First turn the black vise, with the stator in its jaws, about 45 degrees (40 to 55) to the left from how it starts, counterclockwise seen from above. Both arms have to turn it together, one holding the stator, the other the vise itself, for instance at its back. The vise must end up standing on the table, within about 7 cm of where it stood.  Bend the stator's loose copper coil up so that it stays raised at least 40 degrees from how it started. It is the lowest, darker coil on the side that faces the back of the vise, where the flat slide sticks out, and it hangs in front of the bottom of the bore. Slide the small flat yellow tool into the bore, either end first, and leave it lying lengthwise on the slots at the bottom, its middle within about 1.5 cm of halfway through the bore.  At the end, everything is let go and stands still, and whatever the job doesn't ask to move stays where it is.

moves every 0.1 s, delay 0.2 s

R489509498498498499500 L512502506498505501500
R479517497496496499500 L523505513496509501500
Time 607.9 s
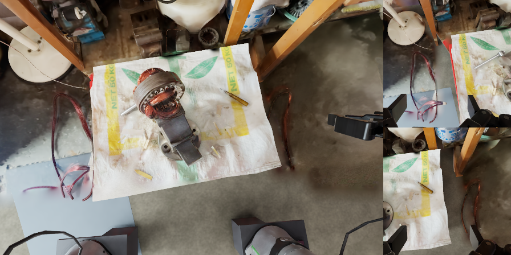C575 R581592282497589545600500505088e574544132 L402589271496588547600503504089e428544123

R468526495495494498500 L534507519493513501500
R462530495494494499500 L540508524492515501500
R459531495493494499500 L542506528491516501500
R470522498495496500500 L531502523493512500500
R470522499496496500500 L530502524493512500494
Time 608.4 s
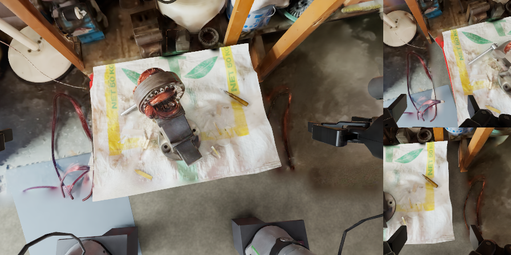C575 R574599280497591540599498512088e576544133 L410592274499590543600505493089e423541126

R468524500495496500500 L532502524493513500494
R463528498494495499500 L538502526493515500495
R470522500496497500500 L531501521494512500500
R469523500495497500500 L532502522494512500500
R467524499495496500500 L534502523493513500500
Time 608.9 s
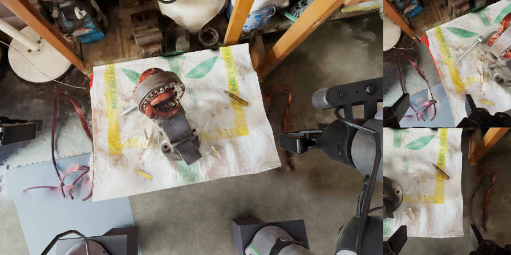C575 R562609278496594534598497519088e579541136 L421595281503593536597506477082e418531137

R462528498494495499500 L539503525492515500500
R470522499495497500500 L531502520493512500500
R469524499495497500500 L532503521493512500495
R467526499495496500500 L534503521492513500495
R462529498494495499500 L539503522491515500500
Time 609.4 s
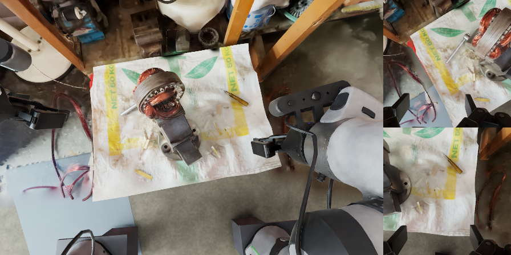C575 R552617276496596528597496526088e582535142 L432597287506596529593506463082e416524149

R470523499495497499500 L532501518492511500500
R468524499494497499500 L533502519492512500500
R466525499494496500500 L535503520492513500500
R460527498493495500500 L539503522491515500500
R467521500494497500500 L531502518492511500500
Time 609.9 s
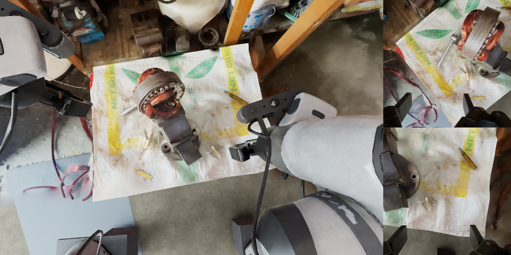C575 R542626274497597522594496533088e581529151 L442599293508597521586504450077e416519162

R466522500494497500500 L533503519492512500495
R463523501494497499500 L535503520491513500495
R458527500493496499500 L540503522491515500500
R466521500494497500500 L532502518493512500500
R464523500493497500500 L534503519492512500500
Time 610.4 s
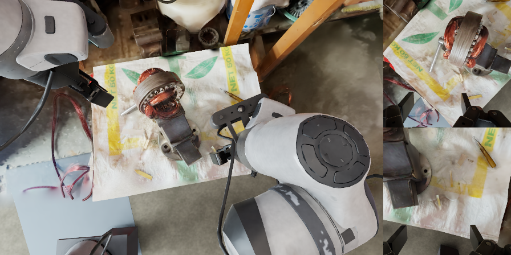C575 R531635273498599516592496539088e579522163 L453602299508599512578501437072e419516175

R463525500493496500500 L535503520491513500500
R459528499493496500500 L538503521491514500500
R465523500494497500500 L532501518493511500500
R467522500494498500500 L531502518493511500496
R469519501495498500500 L529501516493511500500
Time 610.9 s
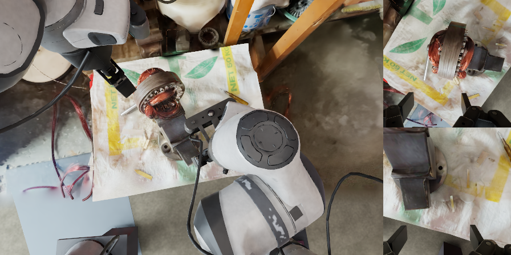C575 R520644271499600509589497546088e574518177 L464604305507600504568498426072e423516189

R471517501495498500500 L527500515493510499500
R473516501496499500500 L525500514493509499500
R477513501496499500500 L522499512494508499500
R480511501 L519499510495507499500
R483509502 L517498508496506499500
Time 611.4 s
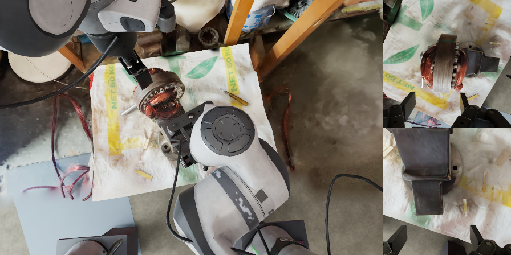C575 R512651270500600503586499550088e568516188 L472606310506600497559494420068e427517200

R485507502498500500500 L516497506496505499500
R487506502 L515497505496505499500
R487506502 L515497505496505499500
R488505502499500500500 L513497505496505499500
R490504502 L511497503497504499500
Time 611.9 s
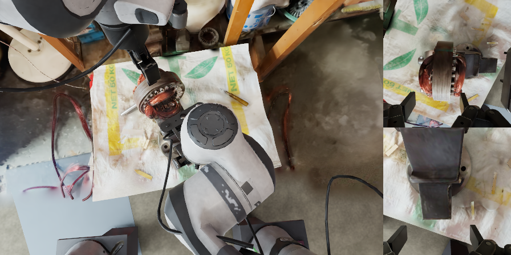C575 R508654269500600500586500552088e566516194 L476607313505600494555492417068e429519206

R492502503 L508497502497503499500
R494501503 L507496500498502499500
R494500503 L506496500
R495500503 L505495499
R496500503 L505496499
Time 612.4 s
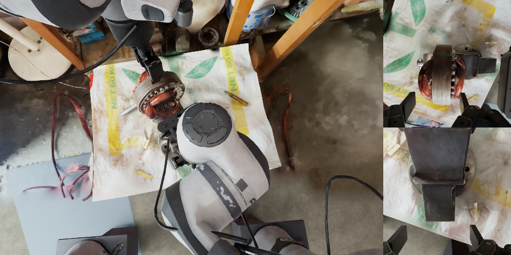C575 R506655269499600499585501552088e565516196 L477607314505600492553491415068e430520209

R497501502 L504498500
R499501502 L502500500
hold
hold
hold
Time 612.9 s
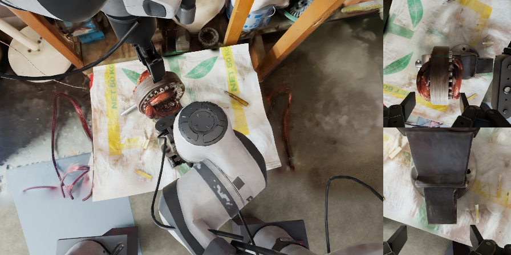C575 R505655270499600500586501551088e564516197 L479606314505599491551490415068e430520210

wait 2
R501512501 L500507500
R501524502 L501514501
R501534502 L501521501
R502537500 L502525500
R503534500 L502525500
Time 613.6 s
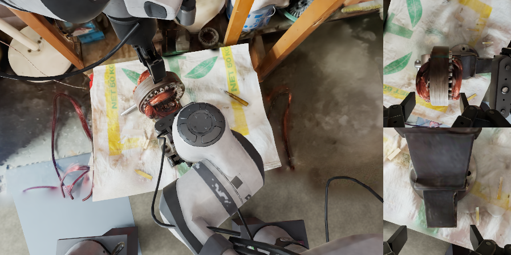C575 R504658271499600501586500552088e563517200 L479608314505599490551489415068e431520210

R504527500 L502521500
R504521500 L502517500
R504516501 L501513500
R504513501 L501511499
R504512501 L501510499
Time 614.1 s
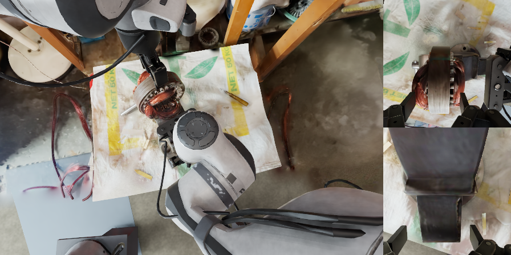C575 R504669270499600500586501552088e559518210 L479614314505599489552488415068e431521212

R504511501 L501510499
R505511501 L501511499
R505510502 L501510499
R505507502 L501509500502501499495
R505504502 L501507500502501499495
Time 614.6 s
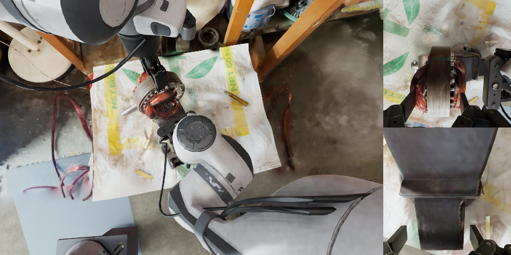C575 R504673270499600500585501552088e558520214 L479617313505599489552488415068e432521213

R505502503500501499493 L501505500502500499491
R505501503500501499493 L501505500502500499495
R505501503500500500491 L501504501502500499492
R505501503 L501504500
R505501503500500500460 L500502499501500500460
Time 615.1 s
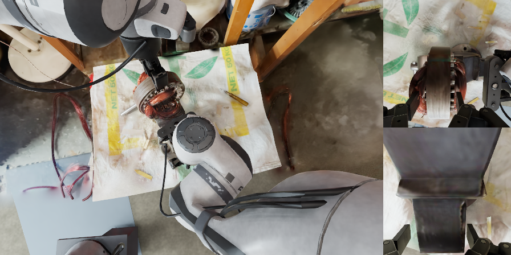C575 R504674270500600500586500552080e557520216 L479618314505599489551488415057e432521213

R504501502500500500460 L500500498501500500460
R502501500500499500460 L499500497501500500460
R501501500500499500460 L498501497500500500461
R501500500500499500460 L497501498500500501464
R501500500500499500460 L497501498500500501464
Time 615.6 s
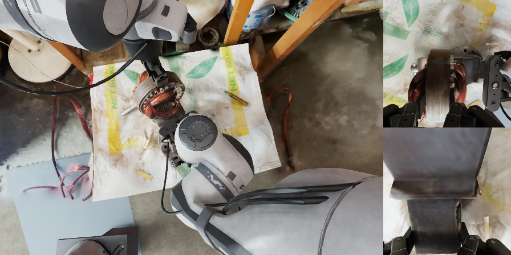C575 R505674271500600500586500551062e557520216 L480619314506599490551488415037e432521212

R501500500500499500460 L497501498500500501464
L497501499
L497501499
L497501499
L497501499
L497501499
R503500501500496500490 L496501498500497501490
R505500503500494500490 L495501497500495501490
R510500507500489500490 L492501496500490501490
R514500510500486500490 L490501494499485501490
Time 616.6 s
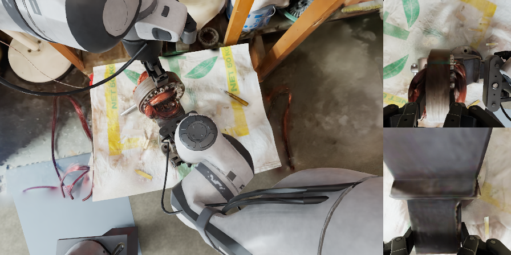C575 R505674271500600500586500551062e557520216 L480619314506599491551489415037e431521212

R519500514500481500490 L488501492499480501490
R521500517500478500490 L487501490499476501490
R522500520500476500490 L486501487499474500490
R522500522500475499490 L486501485499472500490
R520500524500474499490 L486501484498472500490
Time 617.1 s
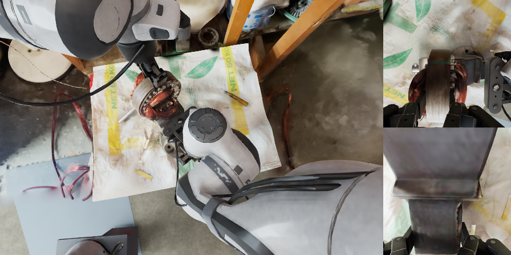C575 R510674275499600500574500568062e559520217 L478619313507599493566490425037e430520209

R518500525499473499490 L486501482498471500490
R517500526499473499490 L488501480498471500490
R515500525499474499490 L489501479497472500490
R511500518499481498490 L492501481497478499490
R510500515499483498490 L495501481497481499490
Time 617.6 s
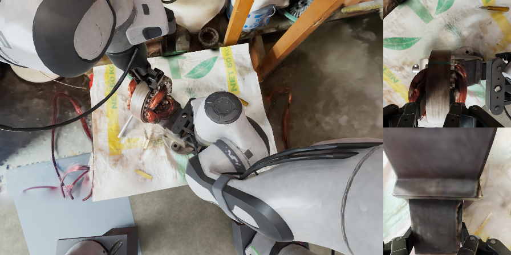C575 R516674285498600501548500588062e560521221 L474619310509600497586491450037e428518204

R509500513498485497490 L496501481497483499490
R508500511498486497490 L497501481496484499490
R508500509498488497490 L499501481496486499490
R507500507498490497490 L500501482496487499490
R507500506498490497490 L501501481496488499490
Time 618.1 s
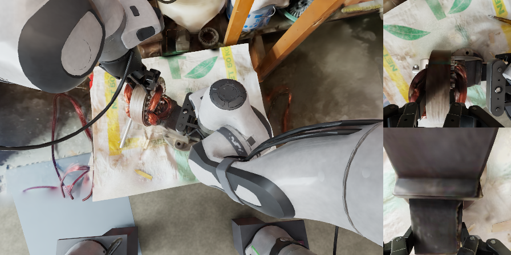C575 R518674291498600502529499596062e561522224 L471619308510600500594491468037e426517200

R507500506498490498490 L501501481496488499490
R508500506498490498490 L502501481496487499490
R507500504498493497490 L503501482496490499490
R507500500498496497490 L504501483496492499490
R507500498497498497490 L504501484495494499490
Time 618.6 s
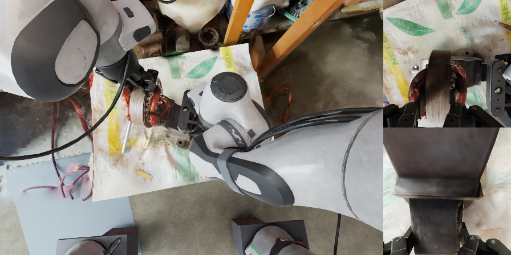C575 R518674295498600502518499598062e561523227 L470619307510599502597491479037e426517197

R507500497497499497490 L505501484495496499490
R507500496497499497490 L505501484495496499490
R507500495498500497490 L505501484495497499490
R507500495498500498490 L505501484495497499490
R507500495498500498490 L505501484495497499490
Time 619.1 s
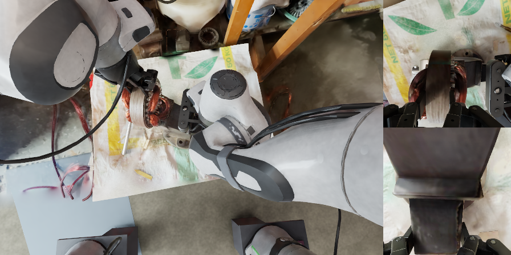C575 R518674296498600502515499599062e561524227 L470619307510599502598491482037e425517197

R507500495498500498490 L505501484495497499490
R503498497499500499521 L503500488496498499490
R500497500500500500521 L502500492498498500490
R499484500497505504524 L501500496499499500490
R498471499495510508518 L499500500500500500490
R493463498492515512508
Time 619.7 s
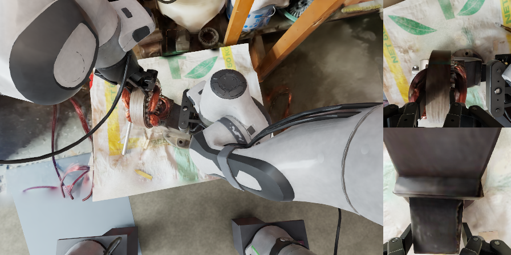C575 R519674296498600501514499599073e562523227 L470619307510599502598491482037e425517197

R488457498490518514500
R483460498489520515495
R480464497488521516500
R478469497488521517493
R477472498488521518500
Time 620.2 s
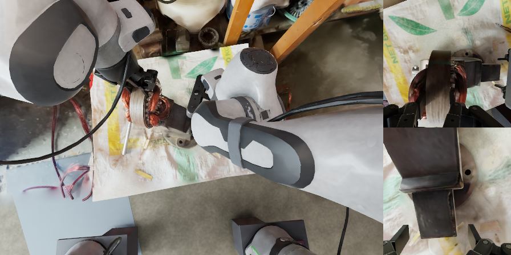C575 R519665297484598493530512595082e564521222 L470619307510599503598491482037e425517196

R477474498487521518493
R477474499487521518500
R476474500487521518492
R476473501487521518500
R475474501487521518493
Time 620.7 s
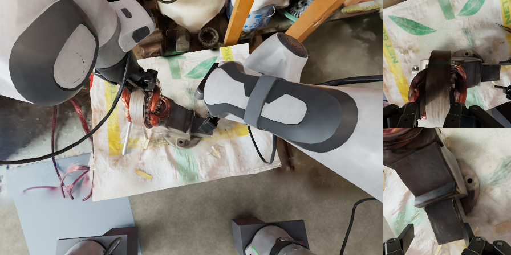C575 R515658297462591485548533582072e566520220 L470619307510599503598491482037e425517196

R475474502488521518500
R475476502488521518494
R475477502487521518500
R475479502487521518494
R475481502486521518500
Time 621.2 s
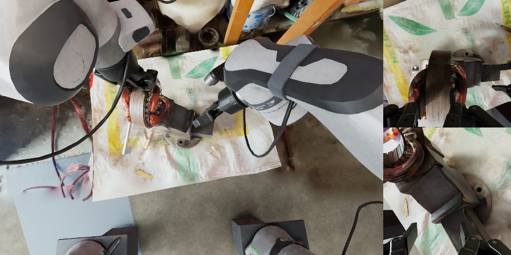C575 R510652298441579485556554562063e568520221 L470619307510599503598491482037e425517196

R475484501486522518494
R475486501486522518500
R475488500485522518495
R475489501485521518500
R475490501485521518495
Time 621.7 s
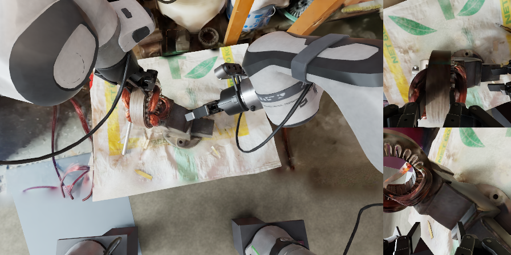C575 R504647299423563492556573540055e569520222 L470619307510599503598491482037e425517196

R475491502485521518500
R481493502489516514500
R482493502490514513500
R482493502490514512500
R482492502490514512500
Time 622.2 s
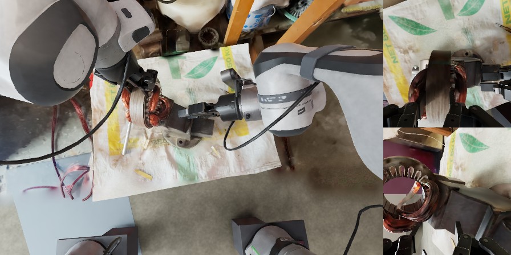C575 R497645299412547502547587517050e569521224 L470619307510599503598490482037e425517196

R485494500492510509500
R484494500493510509494
R483493500492511510494
R482493500491512511500
R484495499492510510500
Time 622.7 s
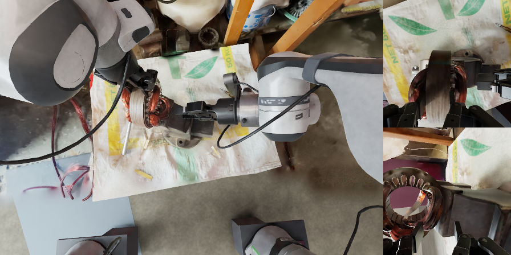C575 R494644301408539510539592505046e569522226 L470619307510599503598490482037e425517196

R487496499494508507500
R490496500495505505500
R491495500496504504500
R491495500497503503500
R491495500497503503500
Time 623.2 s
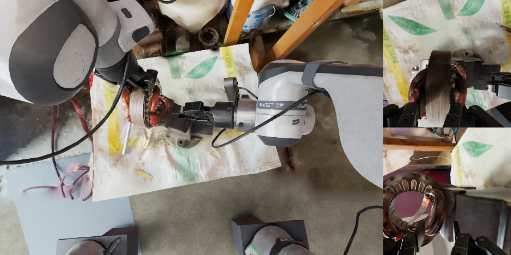C575 R492644301407533516533594498044e569522227 L470619307510599503598490482037e425517196

R493496498497502502500
R495498498497501502500
R498499498
R499499500
hold
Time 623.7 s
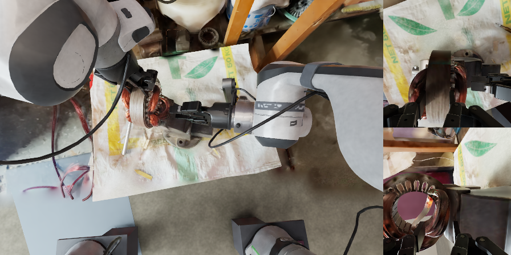C575 R490643301406531517530595496044e569522227 L470619307510599503598490482037e425517196

hold
hold
hold
R495500502
R490501503
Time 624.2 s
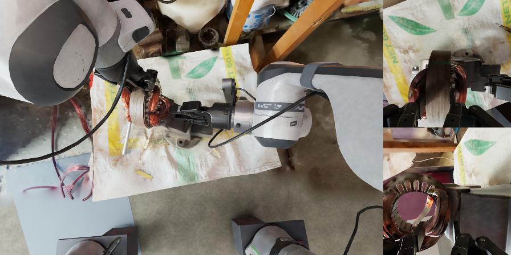C575 R490643301406530517530595494044e569523227 L470619307510599503598490482037e425517196

R487502504
R485504505
R487505505
R488507506
R489508507
R489508507501501497500
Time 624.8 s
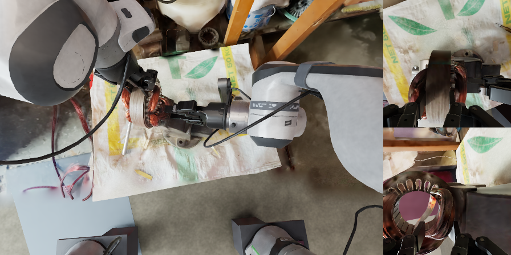C575 R486642301406529517528596494044e568523228 L470619307510599503598490482037e425517196

R491508507501501497500
R492506506502501497500
R494505506502500498500
R495504505502500498500
R496504505502500498500
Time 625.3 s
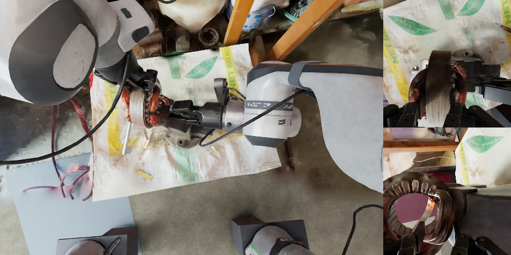C575 R484643301406529517528596492044e568524229 L470619307510599503598490482037e425517196

R496504505502500498500
R497503504
R498503503
R500502502
R500502502
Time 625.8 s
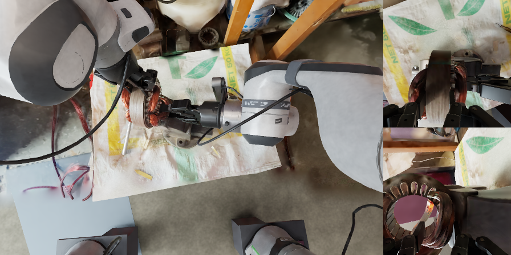C575 R483644302406530518529595493044e568524230 L470619307510599503598490482037e425517196

R500496502
R501489503
R505482504502500503500
R508475505502500506500
R511467506503500510494
R514460507504500513493
R512454508504500513493
R507449508504499512500
R503455505504498509500
R500463500503497506500
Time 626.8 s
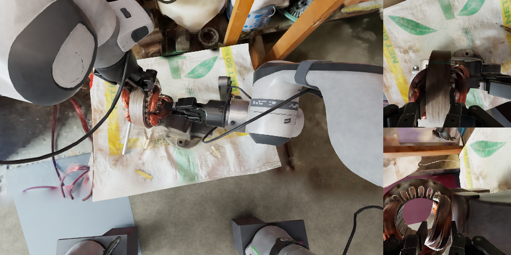C575 R486640304405524520523597493036e569524229 L469619307510599502598490482037e425517196

R500474496501497504500
R501481494500497503500
R502485493499498503500
R502487493498498503500
R503489493498498502500
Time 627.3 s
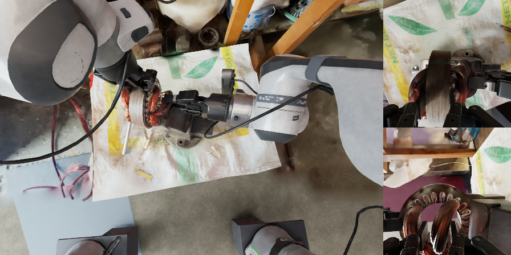C575 R486633306404519521519598498036e569522227 L469619307510599502598490482037e425517196

R505493494
R505494495
R504495497
R503496499
R502497501
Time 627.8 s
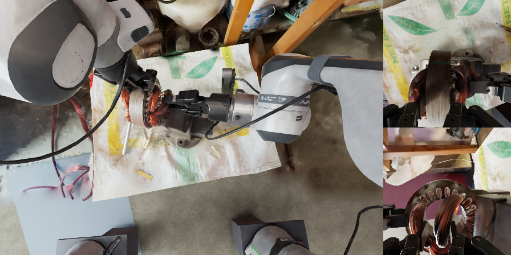C575 R486631304403518518517598496036e569522225 L469619307510599502598490482037e425517196

R501497502
R501498503
R501498503
R514502501501500499500 L500499500500500500519
R528505499500500498500 L500499500500500500519
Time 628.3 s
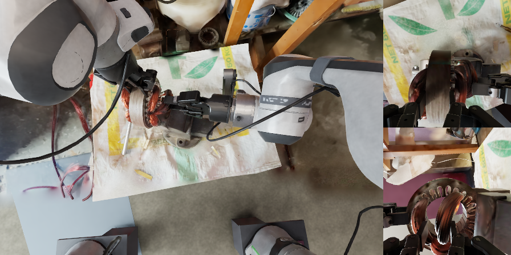C575 R487631304403518518517598496036e569521224 L469619307510599502598490482037e425517196

R532506489494504498500 L499494500500500500527
R531507479487507497500 L500489502501500500520
R516513464480509496500 L501482504502500500512
R502515454477509496500 L503475505
R494515453475511496500 L502464505503500499505
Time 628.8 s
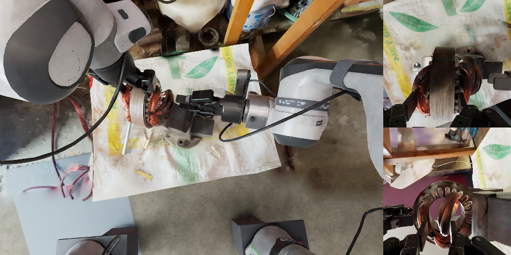C575 R495629302404518520516598489036e570520220 L468619305510600500598490482064e425517196

R490516453474512495500 L499457505503500499500
R489519455474513494500 L487458504503501498505
R491520456474513494500 L477462504504503497500
R492522458474513494500 L467471503504503496500
R492525459474513494500 L463479502503503495500
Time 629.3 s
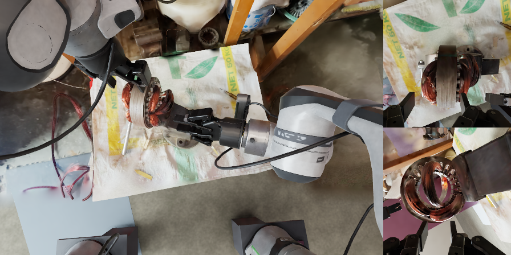C575 R493630287406523524512590458036e566517203 L464609305510599500598490481071e424516193

R491529462474514494500 L463484501503504494500
R490532463474513495500 L465487499503504493500
R489536465474513495505 L466488498503504493500
R488540467473513495505 L467488498503504493500
R486546470473513494505 L467487498504504493500
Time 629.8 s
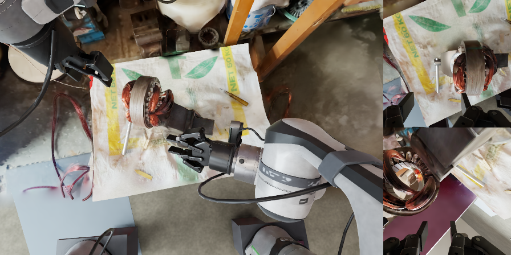C575 R488634274409532528504572431036e564516188 L447604305513599500596487476072e420516188

R484550471473512494500 L467487498504504493500
R482556473473512494500 L467487499504503493500
R480562475472511494500 L468488499503503493500
R483555481478508494500 L480489501503502494500
R481558482478508494500 L481489502503502494500
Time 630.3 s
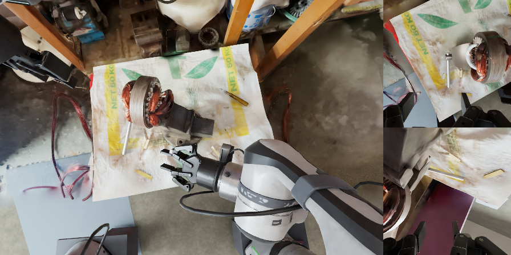C575 R483643265413540530492548413042e562517189 L430601303519598500594482471072e418516185

R480561482477509494500 L481489504503503495500
R481557481479507494500 L483489505503502495500
R480558479478506493505 L484488506503502496500
R481557479479506493505 L488488507503501496500
R482554478480506493500 L491488508503501496500
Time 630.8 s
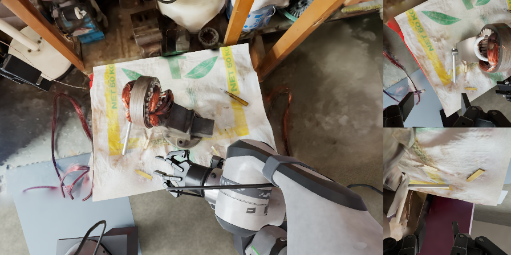C575 R477655262416545529482528406043e559518205 L419601301523597499592478468072e416516184

R484551477482504493500 L493488509503501496500
R487547477484503493500 L496489509503501497500
R490543478486502493500 L498490510503500497500
R492539479488502493500 L501491510503500498500
R494536479489502492500 L502491510503500498500
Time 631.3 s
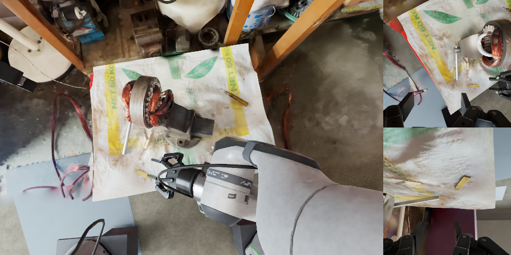C575 R471665260417549527475512404047e556522220 L413599300525597499591476466072e415516183

R495535479490501492500 L502491510502499498500
R495534479490501492500 L501491510502499498500
R496534478490501492500 L501491510502499498500
R497532479491500492500 L501492511503499498500
R499529479492499492500 L502492511503499498500
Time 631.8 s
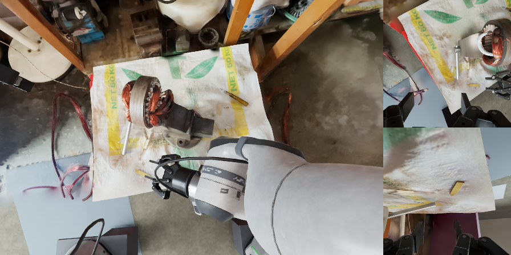C575 R469669260418550527472506404047e554525226 L412599300526597499591476465072e415516183

R500527480493499492500 L503492511503499498500
R501525481494499492500 L504492511503499498500
R501525481494499493500 L505492511502499498500
R502524481494499493500 L504494510
R502522483495499493500e490507508 L503497508
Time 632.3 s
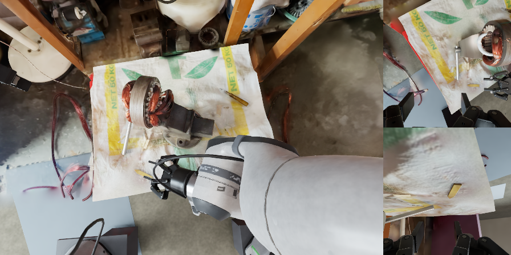C575 R468671259418551526471503404047e553526229 L412598301527596500590475465072e415516183

R502517488496499494500 L502500506
R502510494498499496500 L501502504
R502504499 L501502503
R503500502 L500501502
R503499502
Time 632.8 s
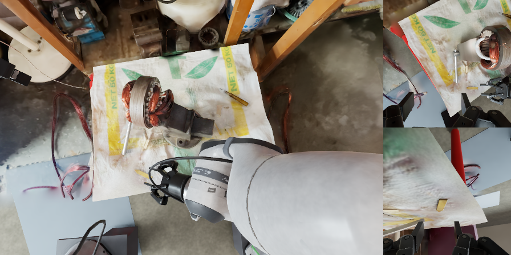C575 R468677254421557522473499404047e551528231 L412597303528596501590474465072e415516184

R502498501
R501498500
R501498500
R501498500
R501498500
R501498500
R501498500
R501498500
R501498499
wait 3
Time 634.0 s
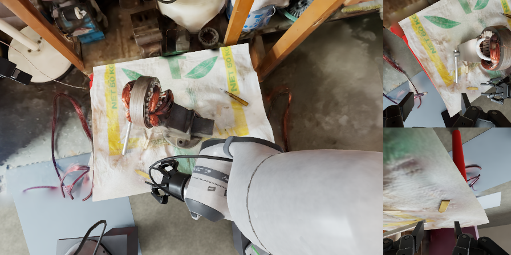C575 R468677255422558522472500404047e551528231 L412597303528596501590474465072e415516185

hold
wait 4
R497507500
R496514500
R495519501
R495519501
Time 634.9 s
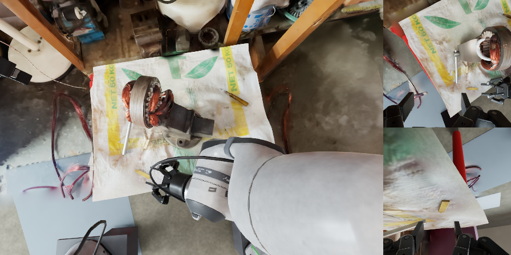C575 R469677254422558522473500404047e551528231 L412597303528596501590474466072e415516185

R494521503
R493520504
R492519504
R493519504
R493519504
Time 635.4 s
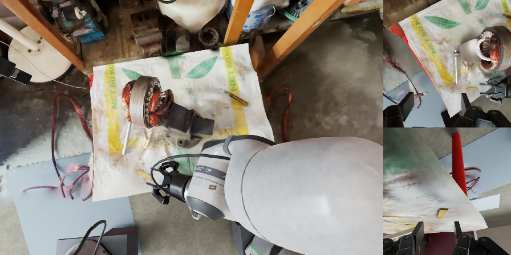C575 R469680254421558522474500404047e550530235 L412597303528596501590474466072e415516185

R494519504
R495517504
R495514504
R496512504
R496510504
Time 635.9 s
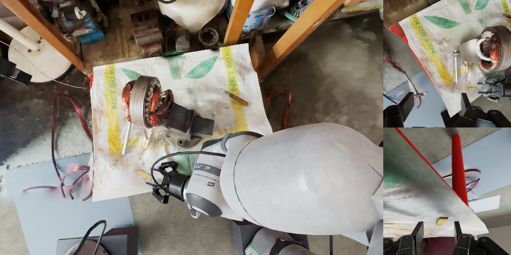C575 R468684254421558522474500404047e548533239 L412597303528596501590474466072e415516185

R496508503
R496508503
R496507503
R498506502
R499504502
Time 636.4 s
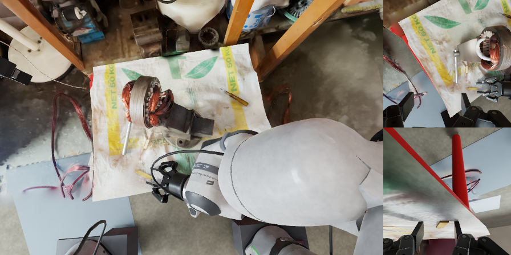C575 R467685254421558522474500404047e548535240 L412597303528596501590474466072e415516185

R501504500
R502504500
R502503500
R503503499500500499487
R503503499500500499487
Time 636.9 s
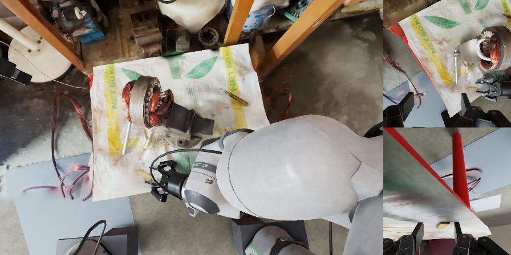C575 R466686255421557522473500404047e547536241 L412597303528596501590474466072e415516185

R504503499500500499475
R505503498499500499485
R505503498499500499466
R506504497499500498474
R506504498499500498483
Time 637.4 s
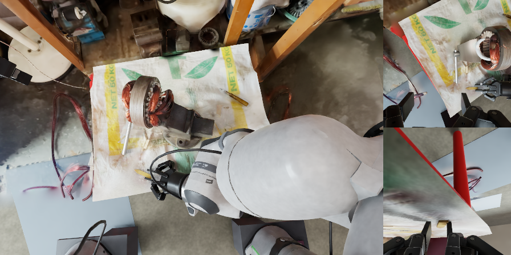C575 R466685255420556522473500404021e547536242 L412597303528596501590474466072e415516185

R506504497499500498488
R506504497499500498488
R506504497499500498488
R506504497
R506504497
R506504497
R506504497
R506504497
R506504497
R506504497
R506504497
R506504497
R506504497
R506504497
R506504497
R506504497
R506504497
R504491499499500499490
R502478500500500500490
R514464507499499502490
R525450513498498504490
R537440519498498506490
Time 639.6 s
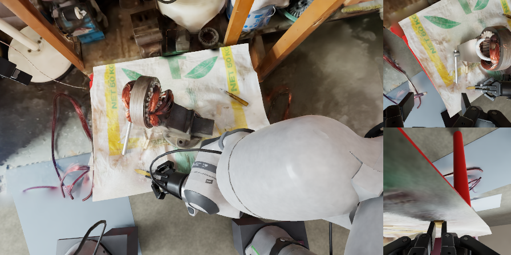C575 R466685256420556522474500404012e548535240 L412597303528596501590474466072e415516185

R546436523498498506490
R550435522498498507490
R550435520498497508490
R548438520498497508490
R548441521497497508490
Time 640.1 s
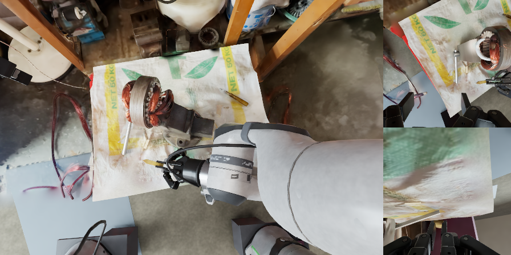C575 R478669264416552517477496403012e558525228 L412597303528596501590474466072e415516185

R545445525496497509490
R543448528496496509490
R536458531496496509490
R529466533495497509490
R520473531495497508490
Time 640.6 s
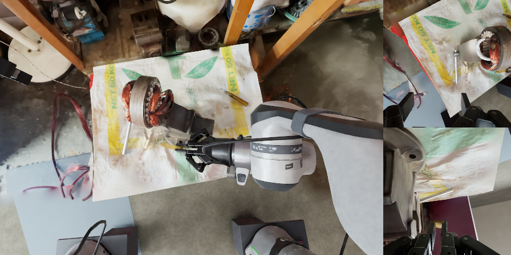C575 R495652276411544513482492402012e566518214 L412597303528596501590474466072e415516185

R513479531495496508490
R508485530495496507490
R505488528495496507490
R504490524495496507490
R502491518495496506490
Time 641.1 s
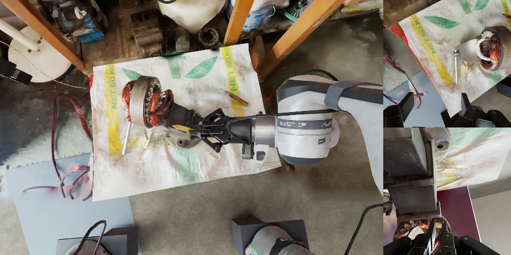C575 R504645289408538510485490402012e570519217 L412597303528596501590474466072e415516185

R502491515496496505490
R501490511496497505490
R500489509496497504490
R500488508496497504490
R500487507496497504490
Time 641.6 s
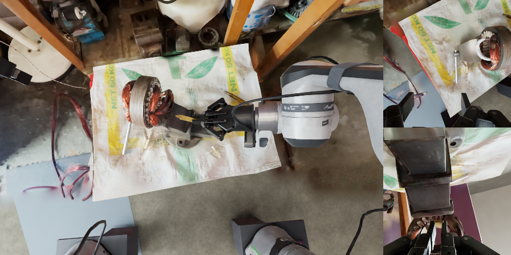C575 R506645296406534507488487402012e573522225 L412597303528596501590474466072e415516185

R501487508496497504490
R501487506497497504490
R500488503497498504490
R499489500497498503490
R498489498497498503490
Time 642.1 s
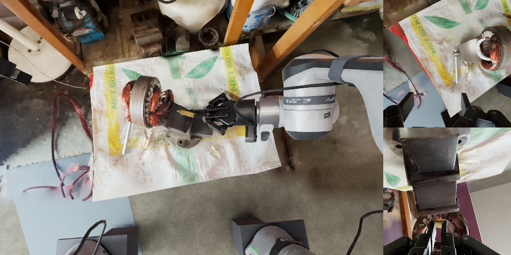C575 R507644300406533506489486402012e574523228 L412597303528596501590475466072e415516185

R497488497497498503490
R497488497497498503490
R498490498498498502490
R499493499
R499495499
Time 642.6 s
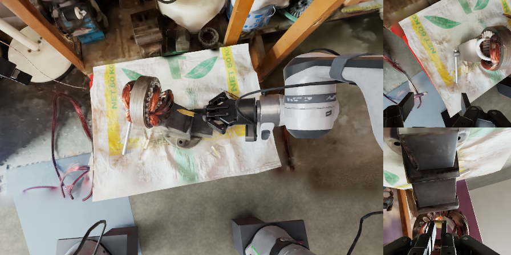C575 R507643300405531505490484402012e575523229 L412597303528596501590475466072e415516185

R499497498
R499498498
R499499498
hold
hold
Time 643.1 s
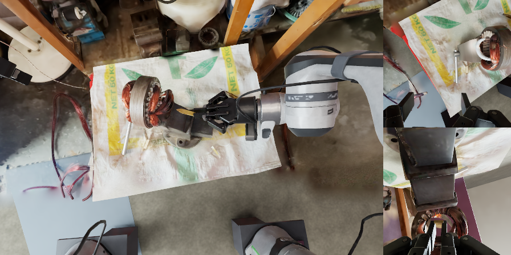C575 R507642300405530503491483402012e575523229 L412597303528596501590475466072e415516185

hold
hold
hold
hold
hold
hold
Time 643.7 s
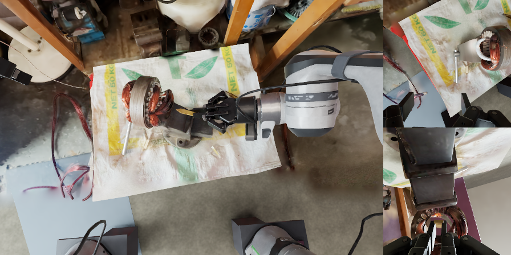C575 R506641300405530503492483402012e575523228 L412597303528596501590475466072e415516185

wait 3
R490501503
R478501504
R464501507500500502490
R453502510500501504490
R461503511500501503490
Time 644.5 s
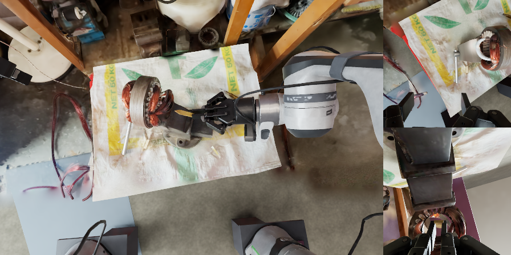C575 R504641299404530503492483402012e574523228 L412597303528596501590475466072e415516185

R462506513500501507490
R466507515500501510490
R471507516501501510490
R472507515501501510490
R473506514502501508490
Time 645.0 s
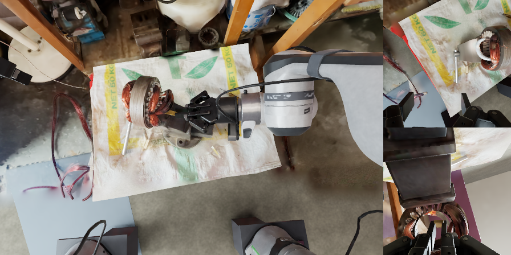C575 R492640299403524502493482402012e572525231 L412597303528596501590475466072e415516185

R474505513502501507490
R477504511502500506490
R479503510502500505490
R481503510502501504490
R482503510502501504490
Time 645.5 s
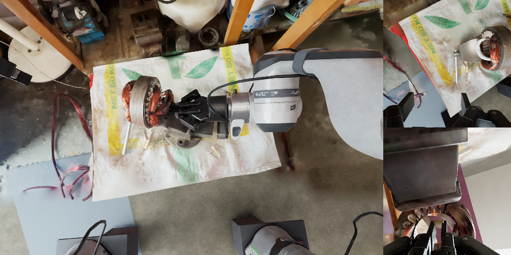C575 R486641301402518502495481402012e572528237 L412597303528596501590475466072e415516185

R482503509502501503490
R482504509502501502490
R484505509502501502490
R487506508502501502490
R490507508
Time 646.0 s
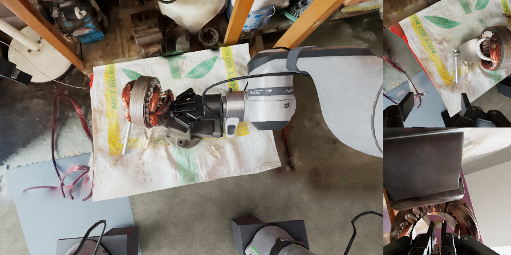C575 R482640302401517501496481402012e571529239 L412597303528596501590475466072e415516185

R491507508
R492507508502502501490
R492507508502502501490
R493507506
R495506505
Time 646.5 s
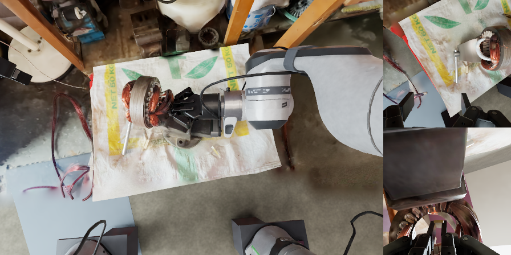C575 R480640303401516502496482402012e571529240 L412597303528596501590475466072e415516185

R498504503
R501502502
R502500501
R502499500
hold
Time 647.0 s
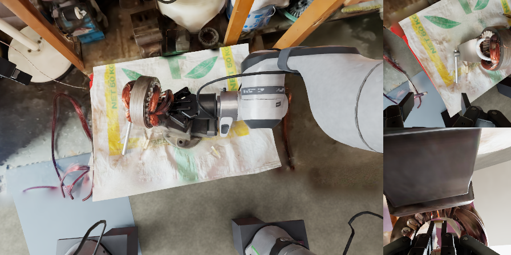C575 R479642304401515503495483402012e570531242 L412597303528596501590475466072e415516185

hold
R500498499
R501498499
R501498499
R501498499
R501498499
R501498499
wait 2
R500500498
R500501498
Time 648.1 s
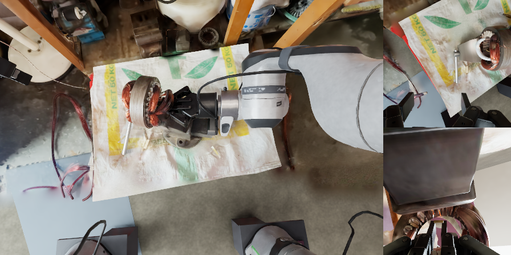C575 R479641305401515503495483402012e570531242 L412597303528596501590475466072e415516185

R500501498
hold
hold
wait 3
R500500500500500500514
hold
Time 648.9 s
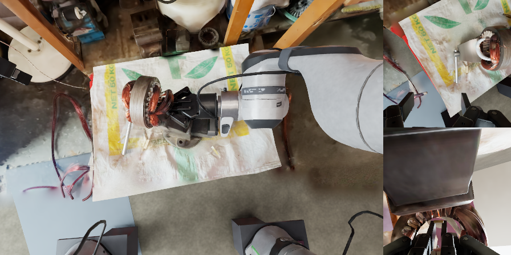C575 R479642304401515503495483402012e570531242 L412597303528596501590475466072e415516185

R501500500500500500508
hold
hold
R502500500
R511499498
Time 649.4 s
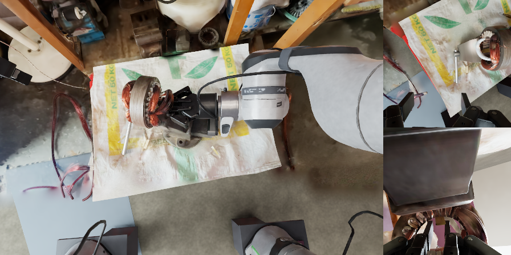C575 R479642304401515503495483402020e570531242 L412597303528596501590475466072e415516185

R520498496
R533496493
R542493489
R547485487501499499507
R549479486502499497507
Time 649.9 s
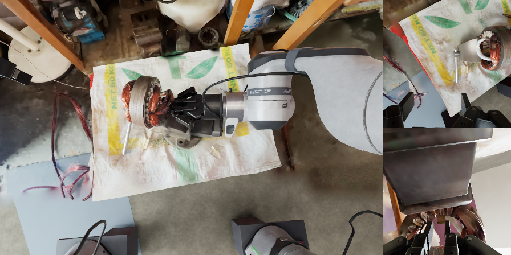C575 R484642304402517505493483402020e571529240 L412597303528596501590475466072e415516185

R538478487502499497500
R527466487503500491509
R519457487505501486509
R515450487506503481517
R514447487507504477510
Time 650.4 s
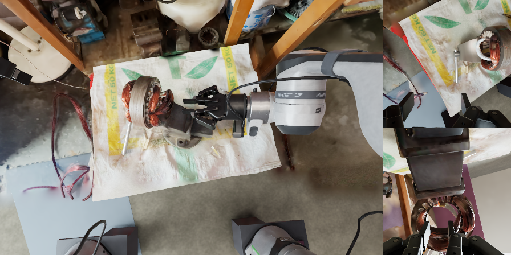C575 R499636303403521508489486402033e573524228 L412597303528596501590475466072e415516185

R511452486507503478514
R510458485506503479506
R508476487504502485505
R507491489501501491500
R505504492500499494500
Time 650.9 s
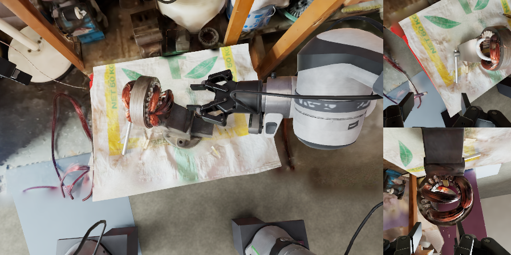C575 R502617302410541517481498402053e567516198 L412597303528596501590475466072e415516185

R504510495498498496500
R502511498498498497500
R502509499498498497500
R501507501
R500505502
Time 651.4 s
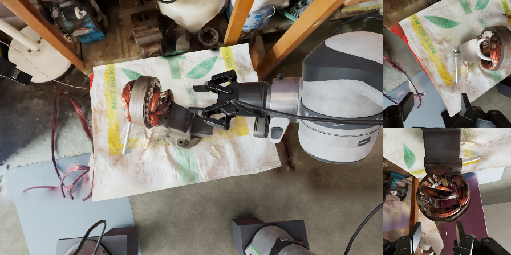C575 R504615300413546518480501402053e566516189 L412597303528596501590475466072e415516185

R500502503
R500500504
R500498504
R500498503
hold
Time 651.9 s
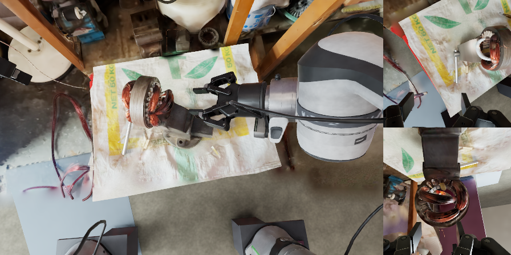C575 R504616299414547517481500402053e565516190 L412597303528596501590475466072e415516185

hold
hold
hold
hold
hold
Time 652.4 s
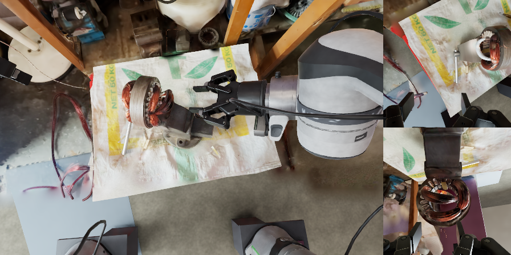C575 R504616300414547517481500402053e565516191 L412597303528596501590475466072e415516185

hold
hold
hold
hold
hold
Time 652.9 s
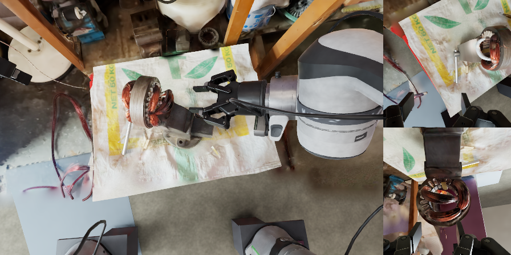C575 R504616300414547517481500402053e565516191 L412597303528596501590475466072e415516185

hold
hold
hold
hold
hold
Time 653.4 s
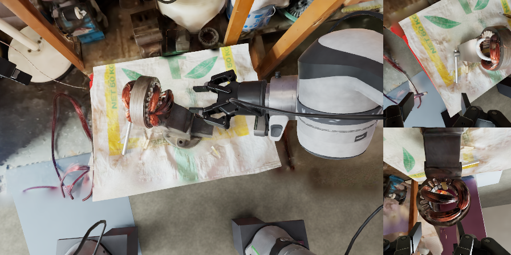C575 R504616300414547517481500402053e565516191 L412597303528596501590475466072e415516185

done
